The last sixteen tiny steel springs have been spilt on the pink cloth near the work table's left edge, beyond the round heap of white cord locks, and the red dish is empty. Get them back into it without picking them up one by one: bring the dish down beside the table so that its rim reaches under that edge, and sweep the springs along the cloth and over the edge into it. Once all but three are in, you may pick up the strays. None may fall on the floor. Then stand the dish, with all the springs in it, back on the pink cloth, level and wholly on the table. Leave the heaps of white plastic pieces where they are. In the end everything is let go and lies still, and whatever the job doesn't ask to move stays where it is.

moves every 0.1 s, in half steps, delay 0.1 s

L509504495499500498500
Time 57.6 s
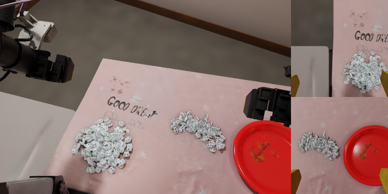C560 R569605303509589546597502477095 L436607332510590542598499478094

L520508490498498494500
L546518478497494488495
L568518468497492484495
L596524451497488476491
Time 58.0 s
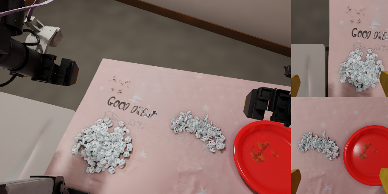C560 R569605303509589546597502477095 L440610330512592538597496478091

L613528445497482470493
L627536441494476464490
L633538443493470460493
L637540448492466459490
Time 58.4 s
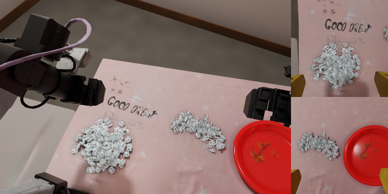C560 R569605303509589546597502477095 L460618319524591533596483478079

L640540451494464456493
L641536455493462454490
L644532458492460452493
L647528462492460450490
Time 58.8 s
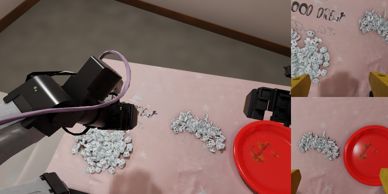C560 R569605303509589546597502477095 L482629306535589528594468486066

L651530461492460450493
L655534461490462451490
L657534461490464451493
L660530462491464448490
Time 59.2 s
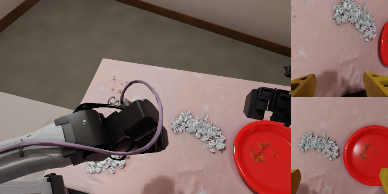C560 R569605303509589546597502477095 L505638294547584526588452498053

L663526459491466446493
L665524459490466445490
L664524457488468445493
L657524461489470447491
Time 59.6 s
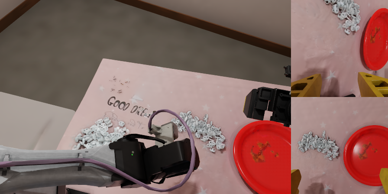C560 R569605303509589546597502477095 L528649284558577527578438510040

L652520465490472451495
L645510475493476454495
L641498482496480456500
L615494494496484464500
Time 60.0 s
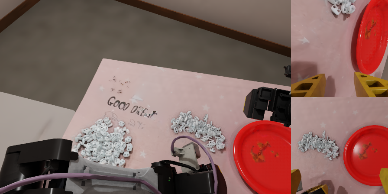C560 R569605303509589546597502477095 L548661276566569529567428520032

L592496501499488473500
L566492504501492481500
L549490503502494485500
L534486501501496489500
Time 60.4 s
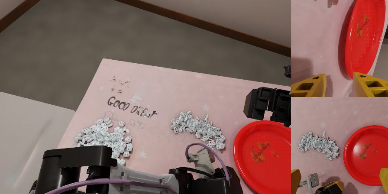C560 R569605303509589546597502477095 L560664276571563531559423523031

L523484502502496491500
L519484501502496491500
L517486501502496493500
L517488501502496493500
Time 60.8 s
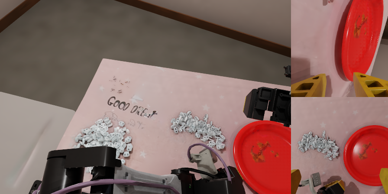C560 R569605303509589546597502477095 L561664276571562532558422524031

L515488500501498496500
L513490501
L508494500
hold
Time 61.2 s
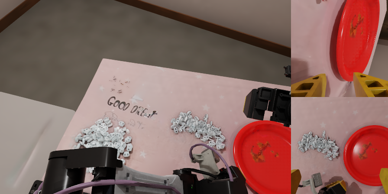C560 R569605303509589546597502477095 L563663276572561533556421524031

hold
hold
hold
hold
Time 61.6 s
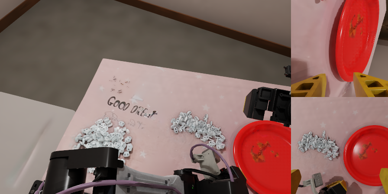C560 R569605303509589546597502477095 L563663276572561533556420524031

L504504501
L508512500
L518526499
L525538499
L532540501
L533534505
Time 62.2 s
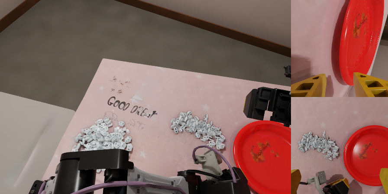C560 R569605303509589546597502477095 L566667276572561533557421524031

L536520510
L537512514
L536508517
L534512517
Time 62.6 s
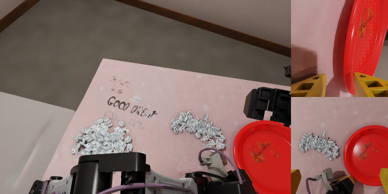C560 R569605303509589546597502477095 L572672276572561533556421524031

L531516520
L529518521
L520518517
L510520514501504504500
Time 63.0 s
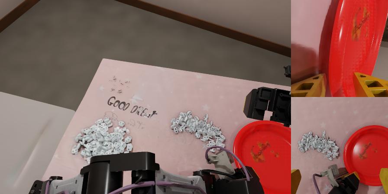C560 R569605303509589546597502477095 L578672278574559534553419525031

L500526508500504506500
L496530507500504506500
L495534506500504508495
L493536506500504508495
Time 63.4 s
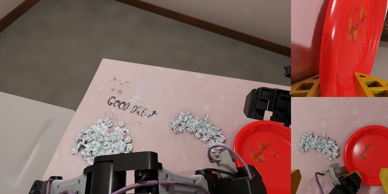C560 R569605303509589546597502477095 L580672279574558534552418525030

L491536505500504508492
L489534505500504508492
L489532505500504508492
L489530505500504508492
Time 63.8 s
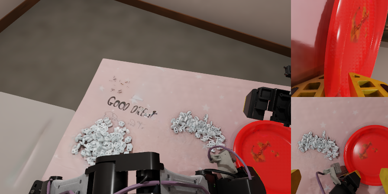C560 R569605303509589546597502477095 L580673279574558534552418525017

L489528505500504508492
L489526505500504508494
L489522505500504506495
L489520505500504506495
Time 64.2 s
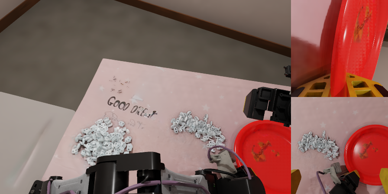C560 R569605303509589546597502477095 L580674279574558534553418524010

L488520503500502506495
L488516501500500506506
L488510501500500506500
L488496501499500504500
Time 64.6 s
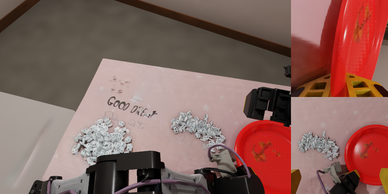C560 R569605303509589546597502477095 L581674279575557533552418523010

L488482501501498502500
L488462501502498499500
L485444500503498497500
L483418499506498492500
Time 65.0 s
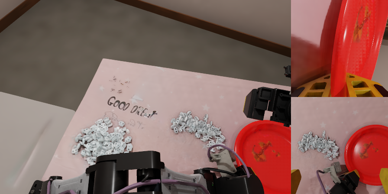C560 R569605303509589546597502477095 L580674279575557533552418523010

L485392498509498487500
L489372497509498481500
L496354495511498474500
L503358495510498470500
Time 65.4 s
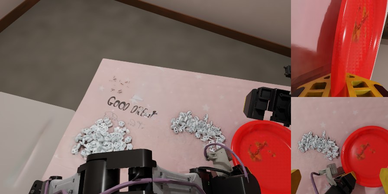C560 R569605303509589546597502477095 L576669279575558533554418521009

L505370496509496473500
L510394497505496476500
L512408497506496477500
L512410497504496478500
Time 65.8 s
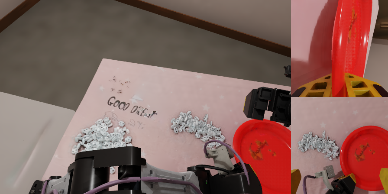C560 R569605303509589546597502477095 L575664280576555534552416519009

L512410497504496478500
L512410497504496478500
L512410497504496478500
L512416497504498478500
L512432497503498482500
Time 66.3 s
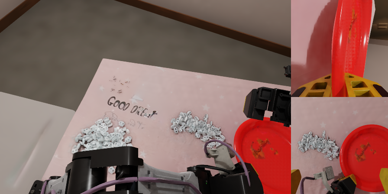C560 R569605303509589546597502477095 L575660280577552536549415519009

L510458497501498487500
L508486500500500494500
L506498500
L506500500
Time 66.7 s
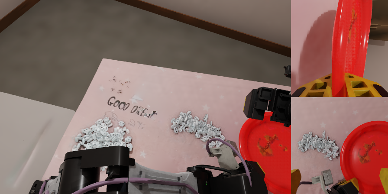C560 R569605303509589546597502477095 L576653280580547537544412518009

L504500499
L504502499
L504502499
L504504499
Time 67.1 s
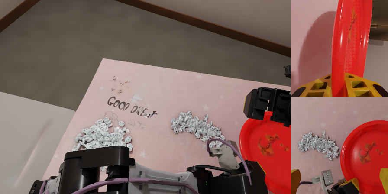C560 R569605303509589546597502477095 L576652280581546537543411518009

L504504499
L502504499
L502504499
L501506498
L501506498
L501506498
L500506500
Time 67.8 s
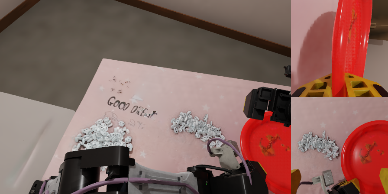C560 R569605303509589546597502477095 L577652279581546537542411518009

L500508500
L500508500
L500508500
L490506507501498502490
L479506512
L454506528
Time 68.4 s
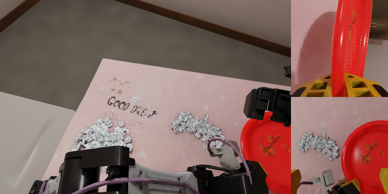C560 R569605303509589546597502477095 L577652279581546536542411518008

L426506540
L392494565500496500492
L378466581500494494492
L369450586502494487492
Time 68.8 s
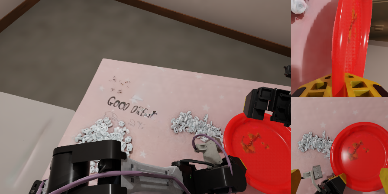C560 R569605303509589546597502477095 L564659286577551537548414519008

L368450584502496487492
L365462581503498489492
L364474577504500493492
L361480575502500493492
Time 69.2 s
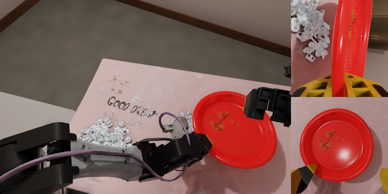C560 R569605303509589546597502477095 L539653304577548542543413522008

L362484571503502495492
L364484568503504495492
L366488563503506495492
L365492560503508497492
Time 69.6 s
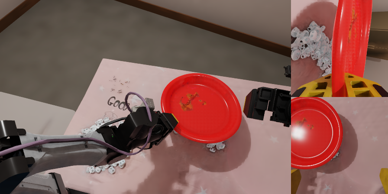C560 R569605303509589546597502477095 L518651318575547547540412524008

L366500553502510499492
L365508545498512501492
L367514536496514501492
R491504505502500499500 L367520522496514501492
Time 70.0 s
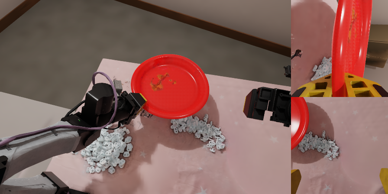C560 R569605303509589546597502477095 L494649335572544553536410524008

R482508511504500499500 L368522511494516502492
R460522526510498499500 L367520501496516499492
R440528536516498497500 L368516498495516497492
R417536553524500497500 L371510502497516497492
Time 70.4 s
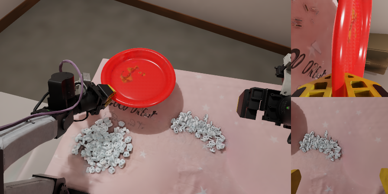C560 R565608305508589546598502480095 L467651344569545556536411527008

R406536571532502495500 L374510503496516495492
R396542586538506495500 L375512499496516493492
R395542597543510496500 L378514496495516491492
R394538603547512497500 L380514495495514489492
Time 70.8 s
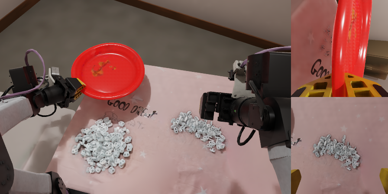C560 R545619312505585553599501490095 L439653351566547559538412528008

R396532607549514498500 L384512494496512487492
R395532611550514500500 L386508493496510485492
R393536612550512500500 L388506495495508483492
R390536611550512500500 L393508496494508481492
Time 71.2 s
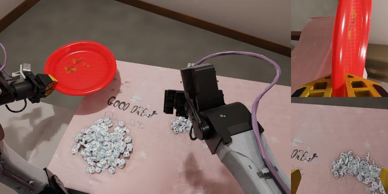C560 R525630325505575566600499493095 L412656358564548560540413528008

R386532610551510502500 L399510496494506479492
R383530608551508504500 L412522496493504477492
R382528605551508504500 L422528495493504475492
R385528598549506505500 L444542493493504475492
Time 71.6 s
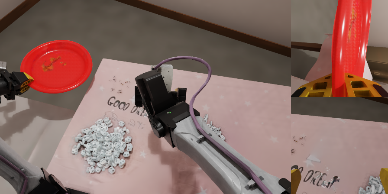C560 R505641339506563577600497495095 L388661363562550561543414526008

R385524593547506505500 L459552493493504477492
R392512587546506508500 L484560488493502481492
R397504582545506510500 L496562487494502485492
R412506563536506508500 L510558485495500489492
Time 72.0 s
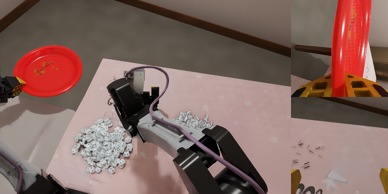C560 R487654351506552585600496496095 L376672365563549560544414525008

R423514549527506507500 L513558486496500495492
R441514534521506507500 L516550485496498493492
R451514526514506506500 L524546481493498490492
R468508518512506505500 L526538480492498486492
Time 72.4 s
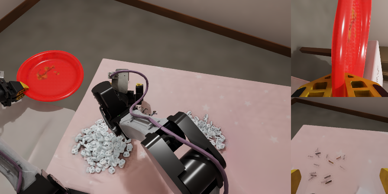C560 R475660357505544590600498496095 L375680365561551561548415523008

R475502515510506505500 L527530480491498482492
R486496510510506505500 L527520480490498480492
R490494507508506506500 L529514479488498479492
R491492507507506504500 L531512479488498479492
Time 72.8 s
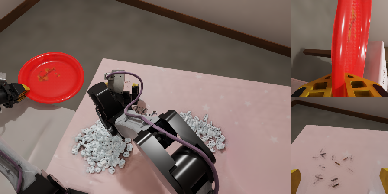C560 R473662359505542591600498495095 L375683366559552562550416522008

R491494505506504505500 L531510477487498477492
R491494505506504505500 L533510476487498477492
R492498502505504503500 L529508479488498479492
R494498502505504503500 L523502485491498482492
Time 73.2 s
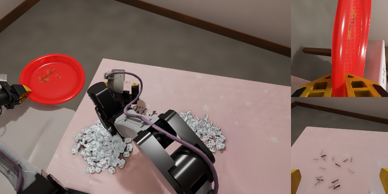C560 R472661359506541591600499494095 L376684364561552560548416524008

R496498501 L516496491494498487492
R501496502 L510492497499500490492
R501496504 L506492500500500494492
L501492502
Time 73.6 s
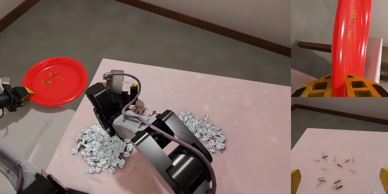C560 R471661359506540592600500493095 L379685362564550559542414528008

L497494505
L495496506
L495496506
L495498504
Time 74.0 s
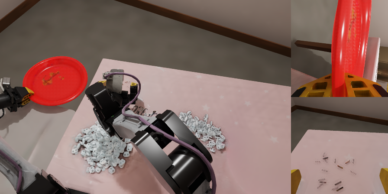C560 R471661360506539592600500493095 L379684362564549559541413528008

L495498504
hold
hold
hold
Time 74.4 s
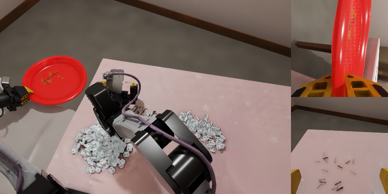C560 R471661360506539592600500493095 L378684363564549559541413527008

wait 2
R500506506 L502502499
R499510513 L501502498
R496520528500504500500 L503504497
R495526541500506500500 L505506494
R499534546500508500500 L509510493
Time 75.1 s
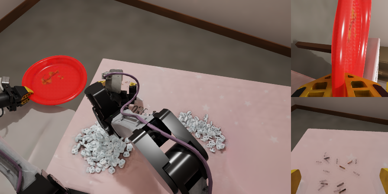C560 R470663362507539592600500493095 L378684363564549559542413527008

R508542541498510499500 L512512490
R512554526498508499500 L514512490502500499492
R510564512498506499500 L512508490
R509562504 L512504492
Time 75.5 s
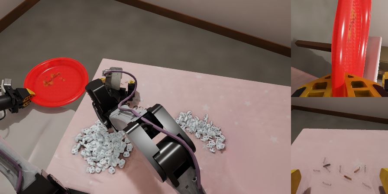C560 R469670368510540591599500490095 L380686361565549559541413528008

R505552503 L513500494
R504528505 L519496493505500503492
R504530499 L523490493507500504492
R505530496 L529482494507500504492
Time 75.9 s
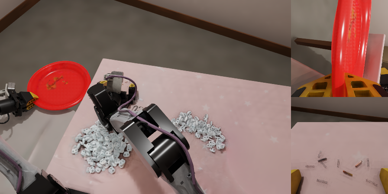C560 R469675369511537592599501487095 L383690359565548558539413529008

R505532494493498498500 L532470497509500508492
R504532493493498496500 L533470499505500511492
R504532493493498496500 L535472500505498509492
R502532493493498496500 L532474501505498509492
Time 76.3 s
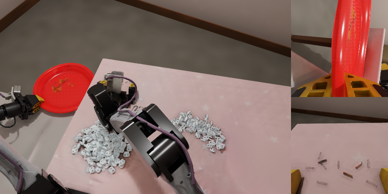C560 R469675369511536592599502487095 L390690356566547558538412528008

R502532493491498496500 L531474499505498509492
R502532493491498498500 L525476501505498509492
R502530491491498498500 L523474502505498509492
R496530493491498498500 L514476506507498509492
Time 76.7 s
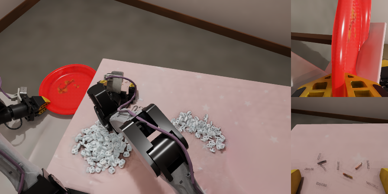C560 R470675370512536593599501486095 L396690355566547558538412528008

R490530493491498498500 L508476506507496509492
R477530494491498498500 L500476508505496509492
R467530493491496498500 L498476507504498507492
R453530495491496498495 L495476510504498507492
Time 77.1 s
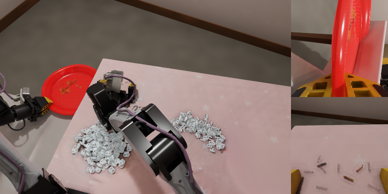C560 R469675371514535592599501484095 L399690354566547559539412528008

R435528492490494501495 L496476507504498507492
R422528489490492501486 L496476507504498507492
R416528485490492501489 L496476507504498507492
R420528481490492501485 L495480506504500507492
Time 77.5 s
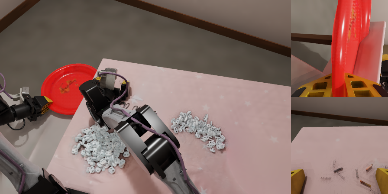C560 R463675374516535592599500483083 L398688355565547559539412527008

R424530482490492501490 L497490503
R428530481492492500485
R430530483491492498490 L501506498
R429530479491484498486 L501506498
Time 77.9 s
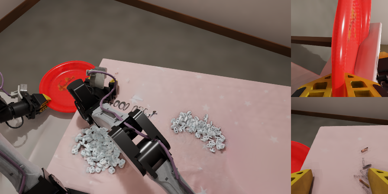C560 R453675375515535592599501484064 L398686355564547560541412526008

R429530477489478499490 L501506498
R428530475489470499487
R426530474491462498492
R421528471491456498489
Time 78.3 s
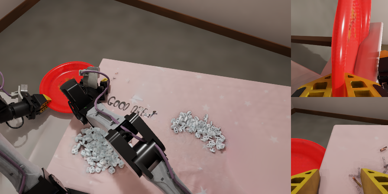C560 R447675375510536593599500489047 L398686355564548560541413526008

R416528468491450498492
R417528464491454498488
R416528462491456498492
R414528460491464496491
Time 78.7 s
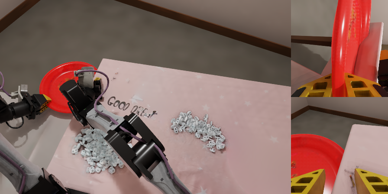C560 R440675375496536593600501504033 L398686355564548560542413526008

R416526460491472496494
R418526461493478496495
R428528460490484495500
R444528464490488495493
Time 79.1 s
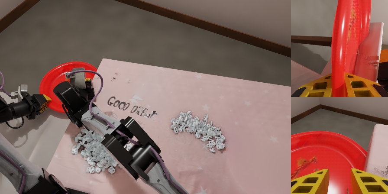C560 R430675373487535593599502513025 L398686355564548560542413526008

R458526468490492495494
R473514470492492494493
R482502472492494494495
R488476472492494494500
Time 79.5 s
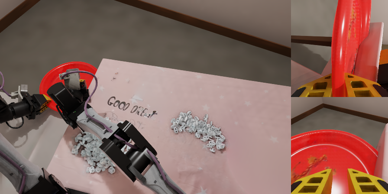C560 R426675372485536592599502515017 L398686355564548560542413526008

R490450472492492494500
R494424471492492494504
R497396474496494495500
R494384481
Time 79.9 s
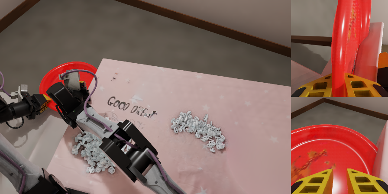C560 R426676370484542590598499517017 L398686355564548560542413526008

R493372490507498504500
R488372495511500509500
R487378498513500511500
R485384498514500513500
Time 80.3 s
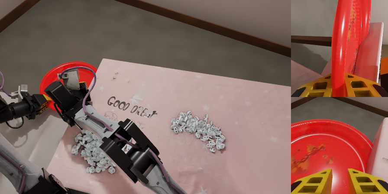C560 R428675368486546587598496518018 L398686355564548560542413526008

R484386501514500513500
R484384501517500514500
R482382501517500514500
R482384503517500514500
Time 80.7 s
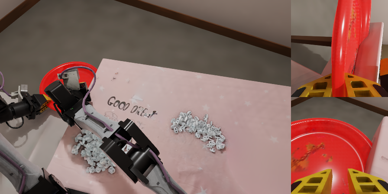C560 R427673367486547587598496519018 L398686355564548560542413526008

R487402504514500513500
R495432506511502509500
R502464508507502504500
R504494505
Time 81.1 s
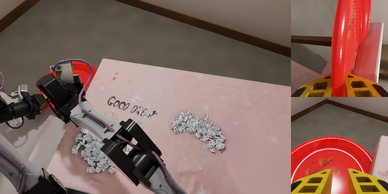C560 R425660367482541590598501519018 L398686355564548560542413526008

R505510503
R505512503
R503512503
R502512501
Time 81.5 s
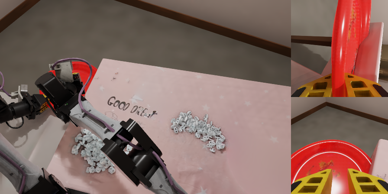C560 R425659368483539590598501519018 L398686355564548560542413526008

R502512501
R502512501
R502512501
R502512501
R500512500
R509510502499500498506
R515510502499498498506
R536510508499496498514
R552494514500494500512
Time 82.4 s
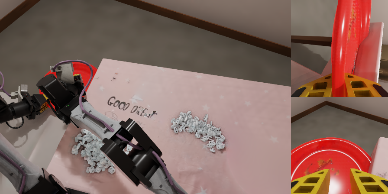C560 R426663367483541590598499519026 L398686355564548560542413526008

R574462526504492507523
R582430539508492514517
R589418541511488518529
R589422541511484516521
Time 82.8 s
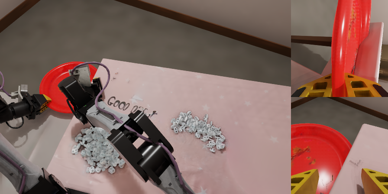C560 R441668369485545588598495520056 L398686355564548560542413526008

R589444535510482514528
R587460533509480510518
R572486527507482510514
R559504523507482509506
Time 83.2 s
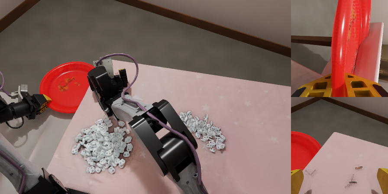C560 R462667376481544588597498522091 L398686355564548560542413526008

R529516514509484510500
R510528507509486508500
R493538504509488508500
R485562498504490505500
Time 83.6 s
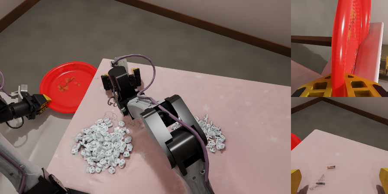C560 R469669379478540589597500525094 L398686355564548560542413526008

R490574495499492502500
R493570491496494501500
R492544494499494502500
R491534492496494501500
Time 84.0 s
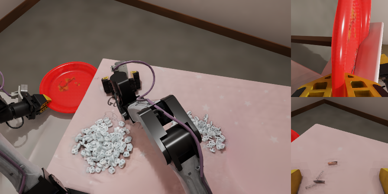C560 R468675380476538589597500526094 L398686355564548560542413526008

R493534491494494500500
R495536489494494500500
R495534489492494500500
R493534490492494500500
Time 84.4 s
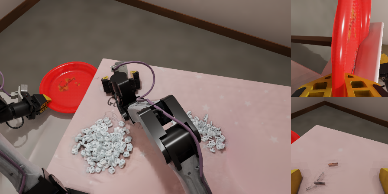C560 R468675380476537590596500526094 L398686355564548560542413526008

R495534489491496498500
R497534490491496498500
R495534489491496498500
R492532488491496498500
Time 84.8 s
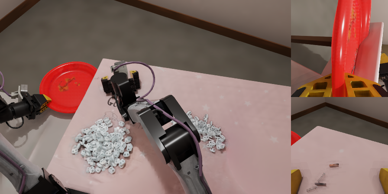C560 R468675380475536590596500527094 L398686355564548560542413526008

R483532484489498499500
R474532482489498499500
R458532477489498499500
R442532471489498499500
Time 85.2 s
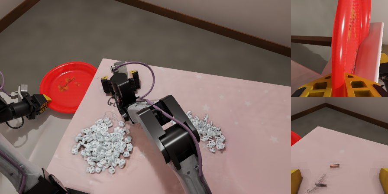C560 R467675380475535590596500527094 L398686355564548560542413526008

R429534464489498499491
R424534461487498498491
R427534463487500498483
R432534466487502498488
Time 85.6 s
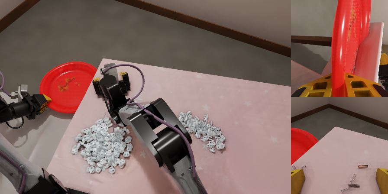C560 R457675377473534590596500529083 L398686355564548560542413526008

R434534467487504498483
R436534466487504498488
R438534466487502498484
R442534465489502497490
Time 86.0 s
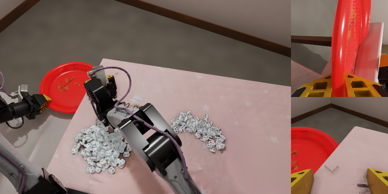C560 R446675374473535590596500529061 L398686355564548560542413526008

R447534467488502495487
R452534470488504495491
R454532470488502495488
R454532470488502495492
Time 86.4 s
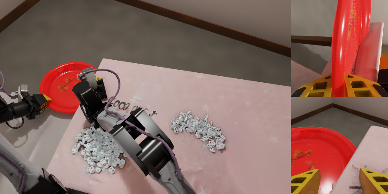C560 R438675372473535590596501529045 L398686355564548560542413526008

R456530469490502495488
R454530470490502495491
R453530468490502495490
R454528470490502495494
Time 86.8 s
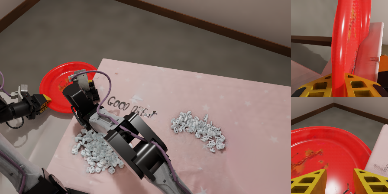C560 R430675370473535589596501529029 L398686355564548560542413526008

R454528470490502495495
R456528469490502495500
R465528473492502494494
R474528474491500492494
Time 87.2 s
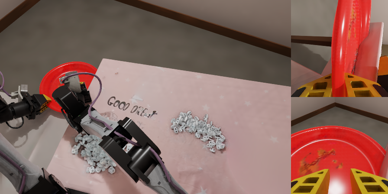C560 R423675367473535589596502528022 L398686355564548560542413526008

R486516479491500492493
R494504481492500494495
R499478482492500494500
R501452481492500494500
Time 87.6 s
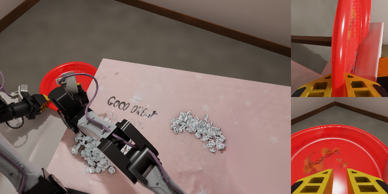C560 R422676367473536589596501528016 L398686355564548560542413526008

R505424480493500496504
R507396481
R504382486
R501372496506502507500
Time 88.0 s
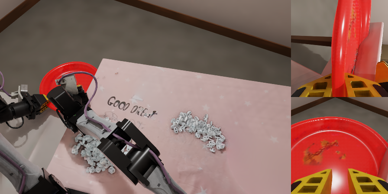C560 R423676364474544586595498530018 L398686355564548560542413526008

R496378501511504509500
R496392501511504509500
R496404501511504509500
R496408501511504509500
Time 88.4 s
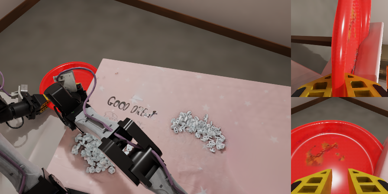C560 R424672364474545585595497530018 L398686355564548560542413526008

R495404504512504511500
R495404504512504511500
R495408504512504511500
R495422506511504509500
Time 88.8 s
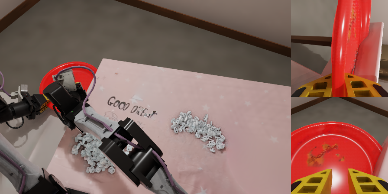C560 R424668363474545586595498530018 L398686355564548560542413526008

R499450504508504506500
R501484504
R501504504
R499508502
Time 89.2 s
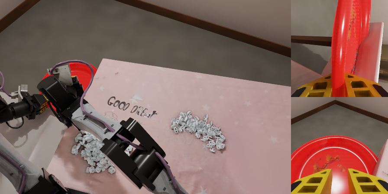C560 R423659364474540588596500528018 L398686355564548560542413526008

R499508502
R499508502
R499508502
R499508502
R499508502
R499508502
R498508501
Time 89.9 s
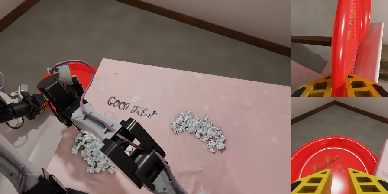C560 R423659364474540588596500528018 L398686355564548560542413526008

R500510500
R500512500
R500514500
R500514500
R500512500
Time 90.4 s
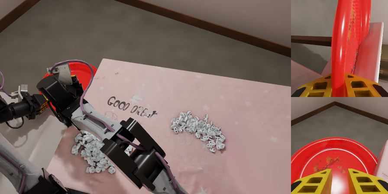C560 R423659364474539588596500528018 L398686355564548560542413526008

R500506500
hold
hold
hold
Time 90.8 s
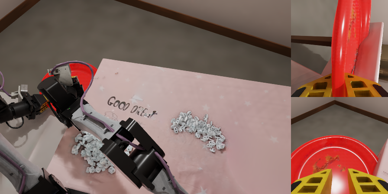C560 R423660364474540588596500528018 L398686355564548560542413526008

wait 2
R510500507500498500508
R520500513500496500508
R544500531500490500523
R568500547499488498519
R590484566500484500530
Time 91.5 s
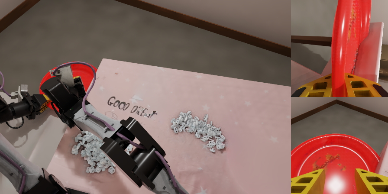C560 R425664365472541587595500531040 L398686355564548560542413526008

R594448575506482505521
R583424572511478509530
R571416565513476509520
R557444554513476509520
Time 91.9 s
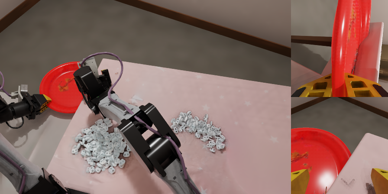C560 R443669378470545584594500534079 L398686355564548560542413526008

R554476545510478505510
R539514528507482502506
R528538519505484503500
R512560507504488501500
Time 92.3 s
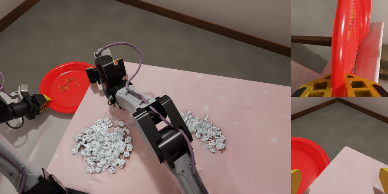C560 R453666387464541584592502539094 L398686355564548560542413526008

R503586497499490498500
R501590489496492495500
R499574488497494497500
R499540490
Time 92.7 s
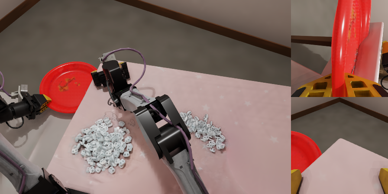C560 R455675389462539584591502541094 L398686355564548560542413526008

R501538487497496497500
R502538487494496495500
R502538485493496496500
R502538485493496496500
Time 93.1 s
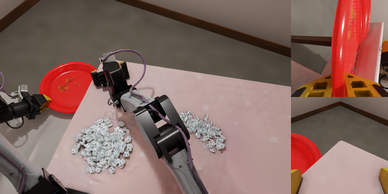C560 R454675389461537585591501541094 L398686355564548560542413526008

R502538485493496496500
R502538485493496496500
R502538485492496494500
R500538485490496495500
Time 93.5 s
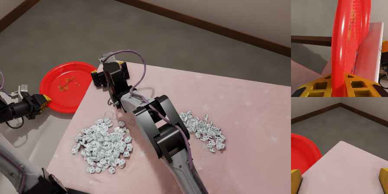C560 R454675389461535585591501541094 L398686355564548560542413526008

R497538484490496495500
R493538481488498495500
R486536479490498495500
R471536473488498495500
R459536466488498495500
R442536458488498495487
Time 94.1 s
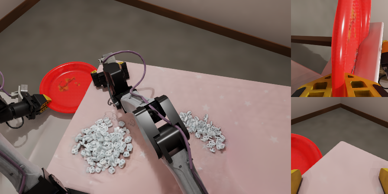C560 R454675389461535585591501542094 L398686355564548560542413526008

R431536455488498495487
R433536457488500495480
R443536460488502493487
R452536464488502493483
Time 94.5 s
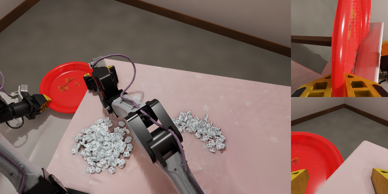C560 R444675384458535584590501544072 L398686355564548560542413526008

R458536468488504495489
R458534468489504497484
R455532465489502497489
R452532464489502497484
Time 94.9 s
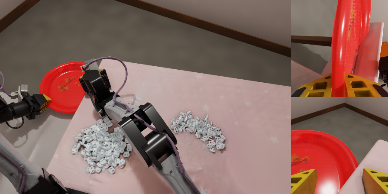C560 R437675381460535584590499543049 L398686355564548560542413526008

R450530462489502497489
R450530464489502499484
R452528464489502497489
R453528466489502497491
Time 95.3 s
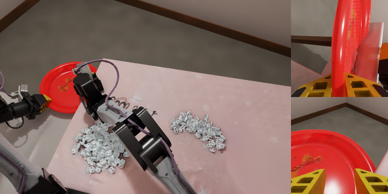C560 R431675378460535584590499543031 L398686355564548560542413526008

R455528465489502497500
R460528468491502496493
R467528472491502496494
R479518477491502496492
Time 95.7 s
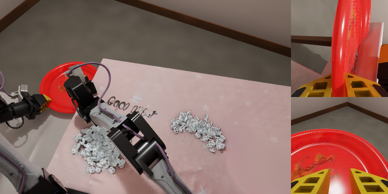C560 R424676374460536584590500543021 L398686355564548560542413526008

R489510482491502498494
R497486482491502498500
R499462482491500498500
R503434480491500498500
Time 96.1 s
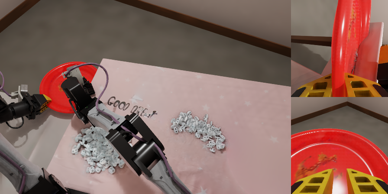C560 R424676374460537584590500543016 L398686355564548560542413526008

R507406481493502498500
R519386486496504501508
R529368492502506506508
R546360495507508509511
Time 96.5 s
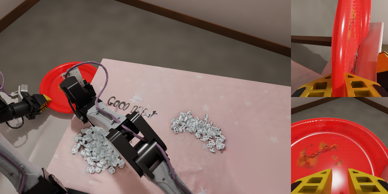C560 R426677369461547579589498545020 L398686355564548560542413526008

R560356499512512513507
R573354500515514515511
R583352507516516518508
R593346513519518522513
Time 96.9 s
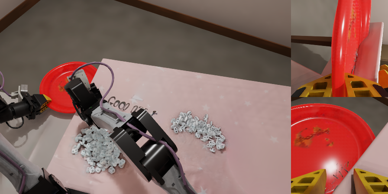C560 R436675362466555576590495544034 L398686355564548560542413526008

R596342514521518523510
R600340509523518521515
R602342506523518521511
R611346501522518519516
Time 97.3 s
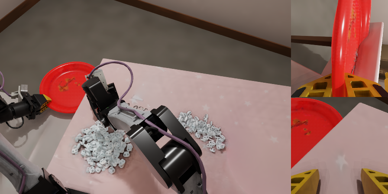C560 R454670358472558576593495537053 L398686355564548560542413526008

R617350502520518519512
R629356498520518517518
R634360495519520515513
R637368490518518511518
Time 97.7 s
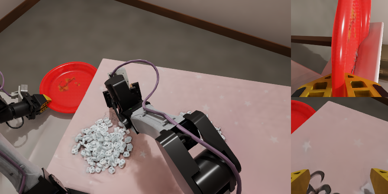C560 R479661353479560577596497528078 L398686355564548560542413526008

R633376487515518508512
R606390492514512506510
R578404496516510506505
R538420503516504504500
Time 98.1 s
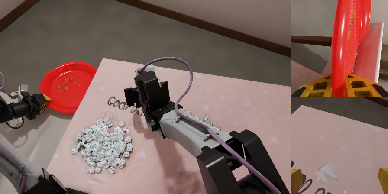C560 R498653350485560578598499520093 L398686355564548560542413526008

R516430506516502504500
R505430511518500505500
R504426513520502505500
R504424513522502504500
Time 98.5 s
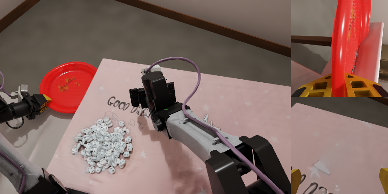C560 R500654349484562577598499520094 L398686355564548560542413526008

R503422516522504504500
R504428515520504505500
R504442515516504504500
R502462514511504503500
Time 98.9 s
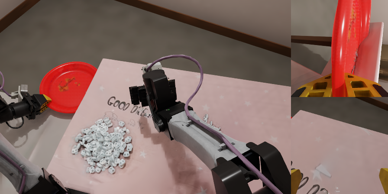C560 R500649349484558580598499521094 L398686355564548560542413526008

R499476513509502502500
R498484509507502502500
R498488507
R497492505
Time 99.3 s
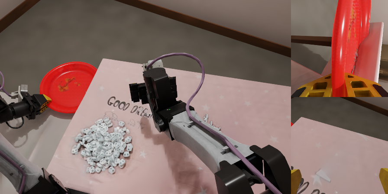C560 R500645350484555582598499519094 L398686355564548560542413526008

R499494502
hold
hold
hold
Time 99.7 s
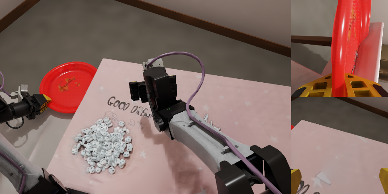C560 R500644351484554583598499519094 L398686355564548560542413526008

R509498493496500501500 L494498502
R515494487496502499500 L488498503
R534484474490504501500 L473498508
R553478460485508500500 L458496512
R580472439477512500500 L442494517
R594474423469514501500 L431492514
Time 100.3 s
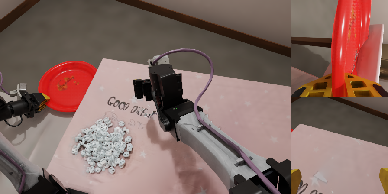C560 R507636348487553584599500515094 L394687358564548560543413525008

R604478407461516501500 L432480509496498495492
R609484400456516500500 L441468505495500491492
R606484397454516501500 L456446500494500487492
R605484395452514501500 L468430499493502483492
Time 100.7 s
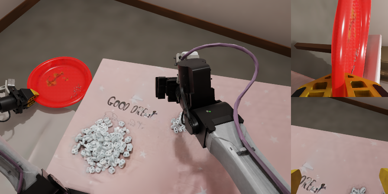C560 R523626339495559580600502505094 L383685362563548561543413524008

R604484391451514504500 L493412490492502479492
R601486390449512504500 L511398487493500477492
R596488387449510504500 L537394477491500477492
R592486384447508505500 L551380475494500481492
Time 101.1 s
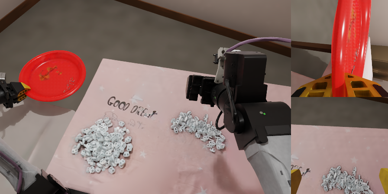C560 R546614325506570571599503488094 L381675361568545558536411528008

R586488386450508506500 L573366473501500489492
R580486387450506508500 L594366471502500493492
R562500403453502509500 L620390470
R547510418454498513500 L630416475504502499492
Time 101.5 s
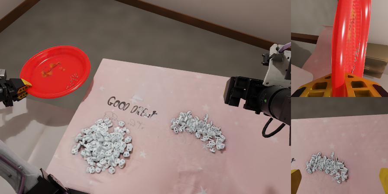C560 R563604313514577562597500477094 L391661357570544557533410529008

R521526436460494514500 L638442473504502499492
R508528450467494514500 L638456475504502501492
R490532465475492514500 L640462479507502502492
R486528479479492514500 L638464481509500504492
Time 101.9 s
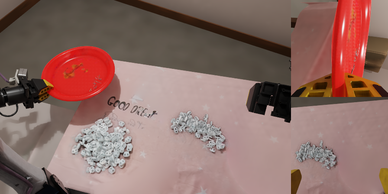C560 R570602305515584552597498475094 L421654348574544551533410530008

R486528487483494513500 L637464485509500504492
R487526491485494513500 L634466488509498504492
R487526491486494510500 L629468494510496505492
R488526493488496510500 L628470496510492505492
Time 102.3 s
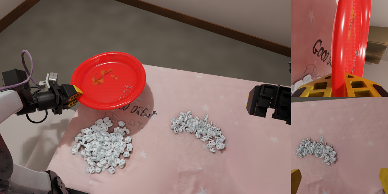C560 R570602304513586550597499476094 L445652341578543545534410527008

R490522495490496509500 L627470501510490505492
R493516496493498506500 L628466505512486505492
R495512497495498506500 L626464505514484504492
R497508497 L623462502517482501492
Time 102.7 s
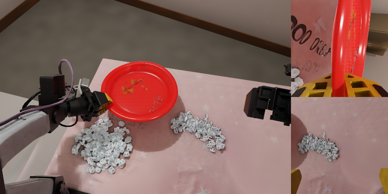C560 R569604303509588547598501478094 L472652333581546537539412526008

R499506498 L619462495518482499492
R502506499 L618460489520482496492
R502504499 L617458481519482494492
L618460476521484492492
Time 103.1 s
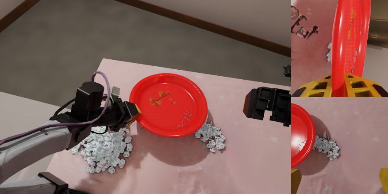C560 R568605303508588546598502478094 L495653322581550530544413523008

L621464471518484491492
L623462473518484489492
L632448474518484484492
L641432478521484477492
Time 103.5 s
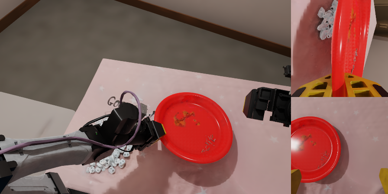C560 R569605303508589546598502478094 L515658306580555522552417520008

L647426476522486475492
L646430472519486474492
L647434470516486475492
L648436466513488473492
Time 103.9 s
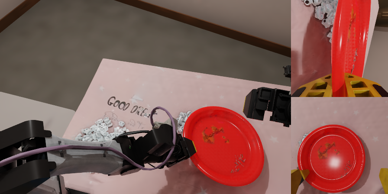C560 R569605303508589546598502478094 L537658293582555518553416513008

L650438463511490474492
L647442460509490474492
L632454468510490476492
L618468474508488479492
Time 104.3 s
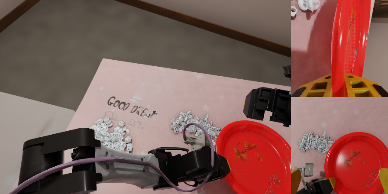C560 R569605303508589546598502478094 L560658280584552513551415508008

L593490490508486483492
L579502500506484484492
L562508511506482484492
L554508520505482482492
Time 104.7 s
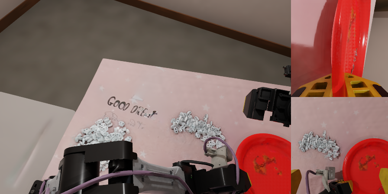C560 R569605303508589546598502478094 L573665273584552511552415506008

L542504523504482486492
L534514524504482493492
L521518523502484501492
L512526521501484510492
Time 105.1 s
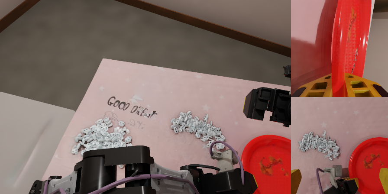C560 R569605303508589546598502478094 L579669273586549512548413507008

L502530522500484515492
L496536522501484518492
L490540522501486518492
L487542520501486518492
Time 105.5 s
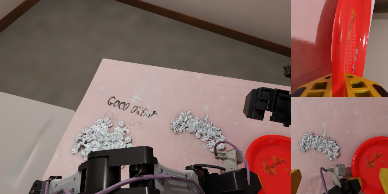C560 R569605303508589546598502478094 L582668273586550512549413507008

L483544521503486516514
L483546520503486516506
L483544520503486516500
L492518521504486507500
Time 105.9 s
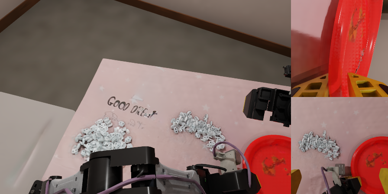C560 R569605303508589546598502478094 L580674273582556512555417508014

L498502521504486501500
L498502521504486501500
L497502520504488501500
L497498520504490501516
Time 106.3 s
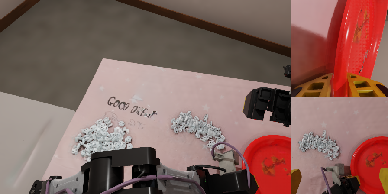C560 R569605303508589546598502478094 L580674273582556514555417509013

L498494515504492501516
L495492512503494503524
L490492507502496506516
L488496508502498508512
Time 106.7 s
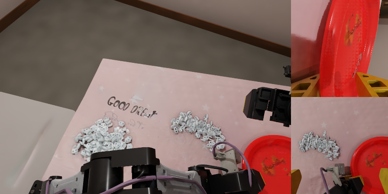C560 R569605303508589546598502478094 L582670274583553517552415510044

L483502507503498510500
L476498503501498510508
L467494501501500510506
L452488499501500510505
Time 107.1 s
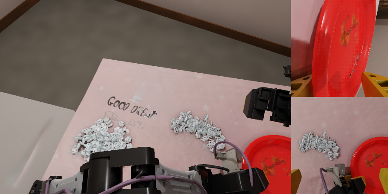C560 R569605303508588546598502478094 L581669274583553517552415511053

L438482495502500508500
L431460491502500506500
L432438488
L440408486501502498508
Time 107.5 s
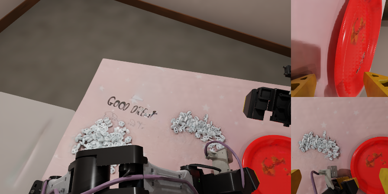C560 R569605303508588546598502478094 L572669274579558518557419511054

L448378486502502491508
L462382490501500489506
L471404492501500489500
L479446493
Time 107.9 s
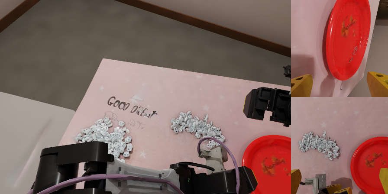C560 R569605303508588546598502478094 L565656272580558518557418510063

L484474496
L489482497
L495474497
L498470499500500492500
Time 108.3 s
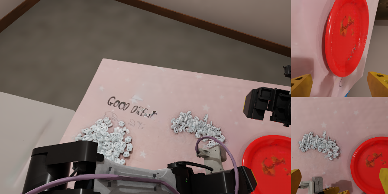C560 R569605303508588546598502478094 L563655272579559518558419511064

L499468498502500491500
L499468498502500491500
L501470498502502491500
L502480499500502494500
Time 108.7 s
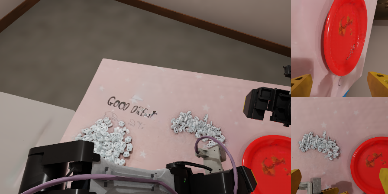C560 R569605303508588546598502478094 L562652272580557518557418510064

L504492501
L504498501
hold
hold
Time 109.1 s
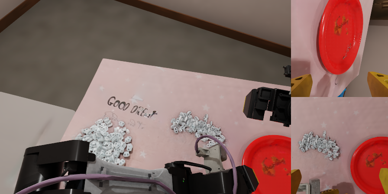C560 R569605303508588546598502478094 L562651272581556518555417510064

hold
L501504498
L501504498
L501504498
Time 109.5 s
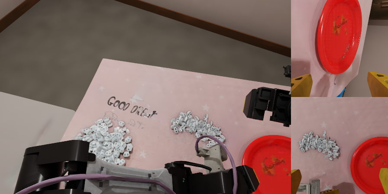C560 R569605303508588546598502478094 L563650272581556518555417510064

L499504498
L499504498
L500504500
L500504500
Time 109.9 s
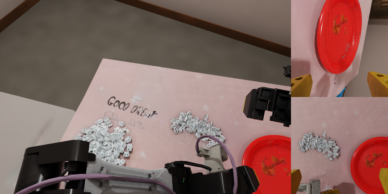C560 R569605303508588546598502478094 L563650271581556518555417510064

L500504500
L500504500
L500504500
hold
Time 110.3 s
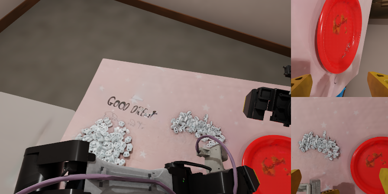C560 R569605303508588546598502478094 L563650271581556517555417510064

hold
L501504502
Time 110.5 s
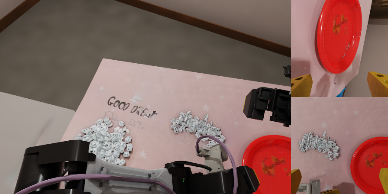C560 R569605303508588546598502478094 L563650271581556517555417510064

done
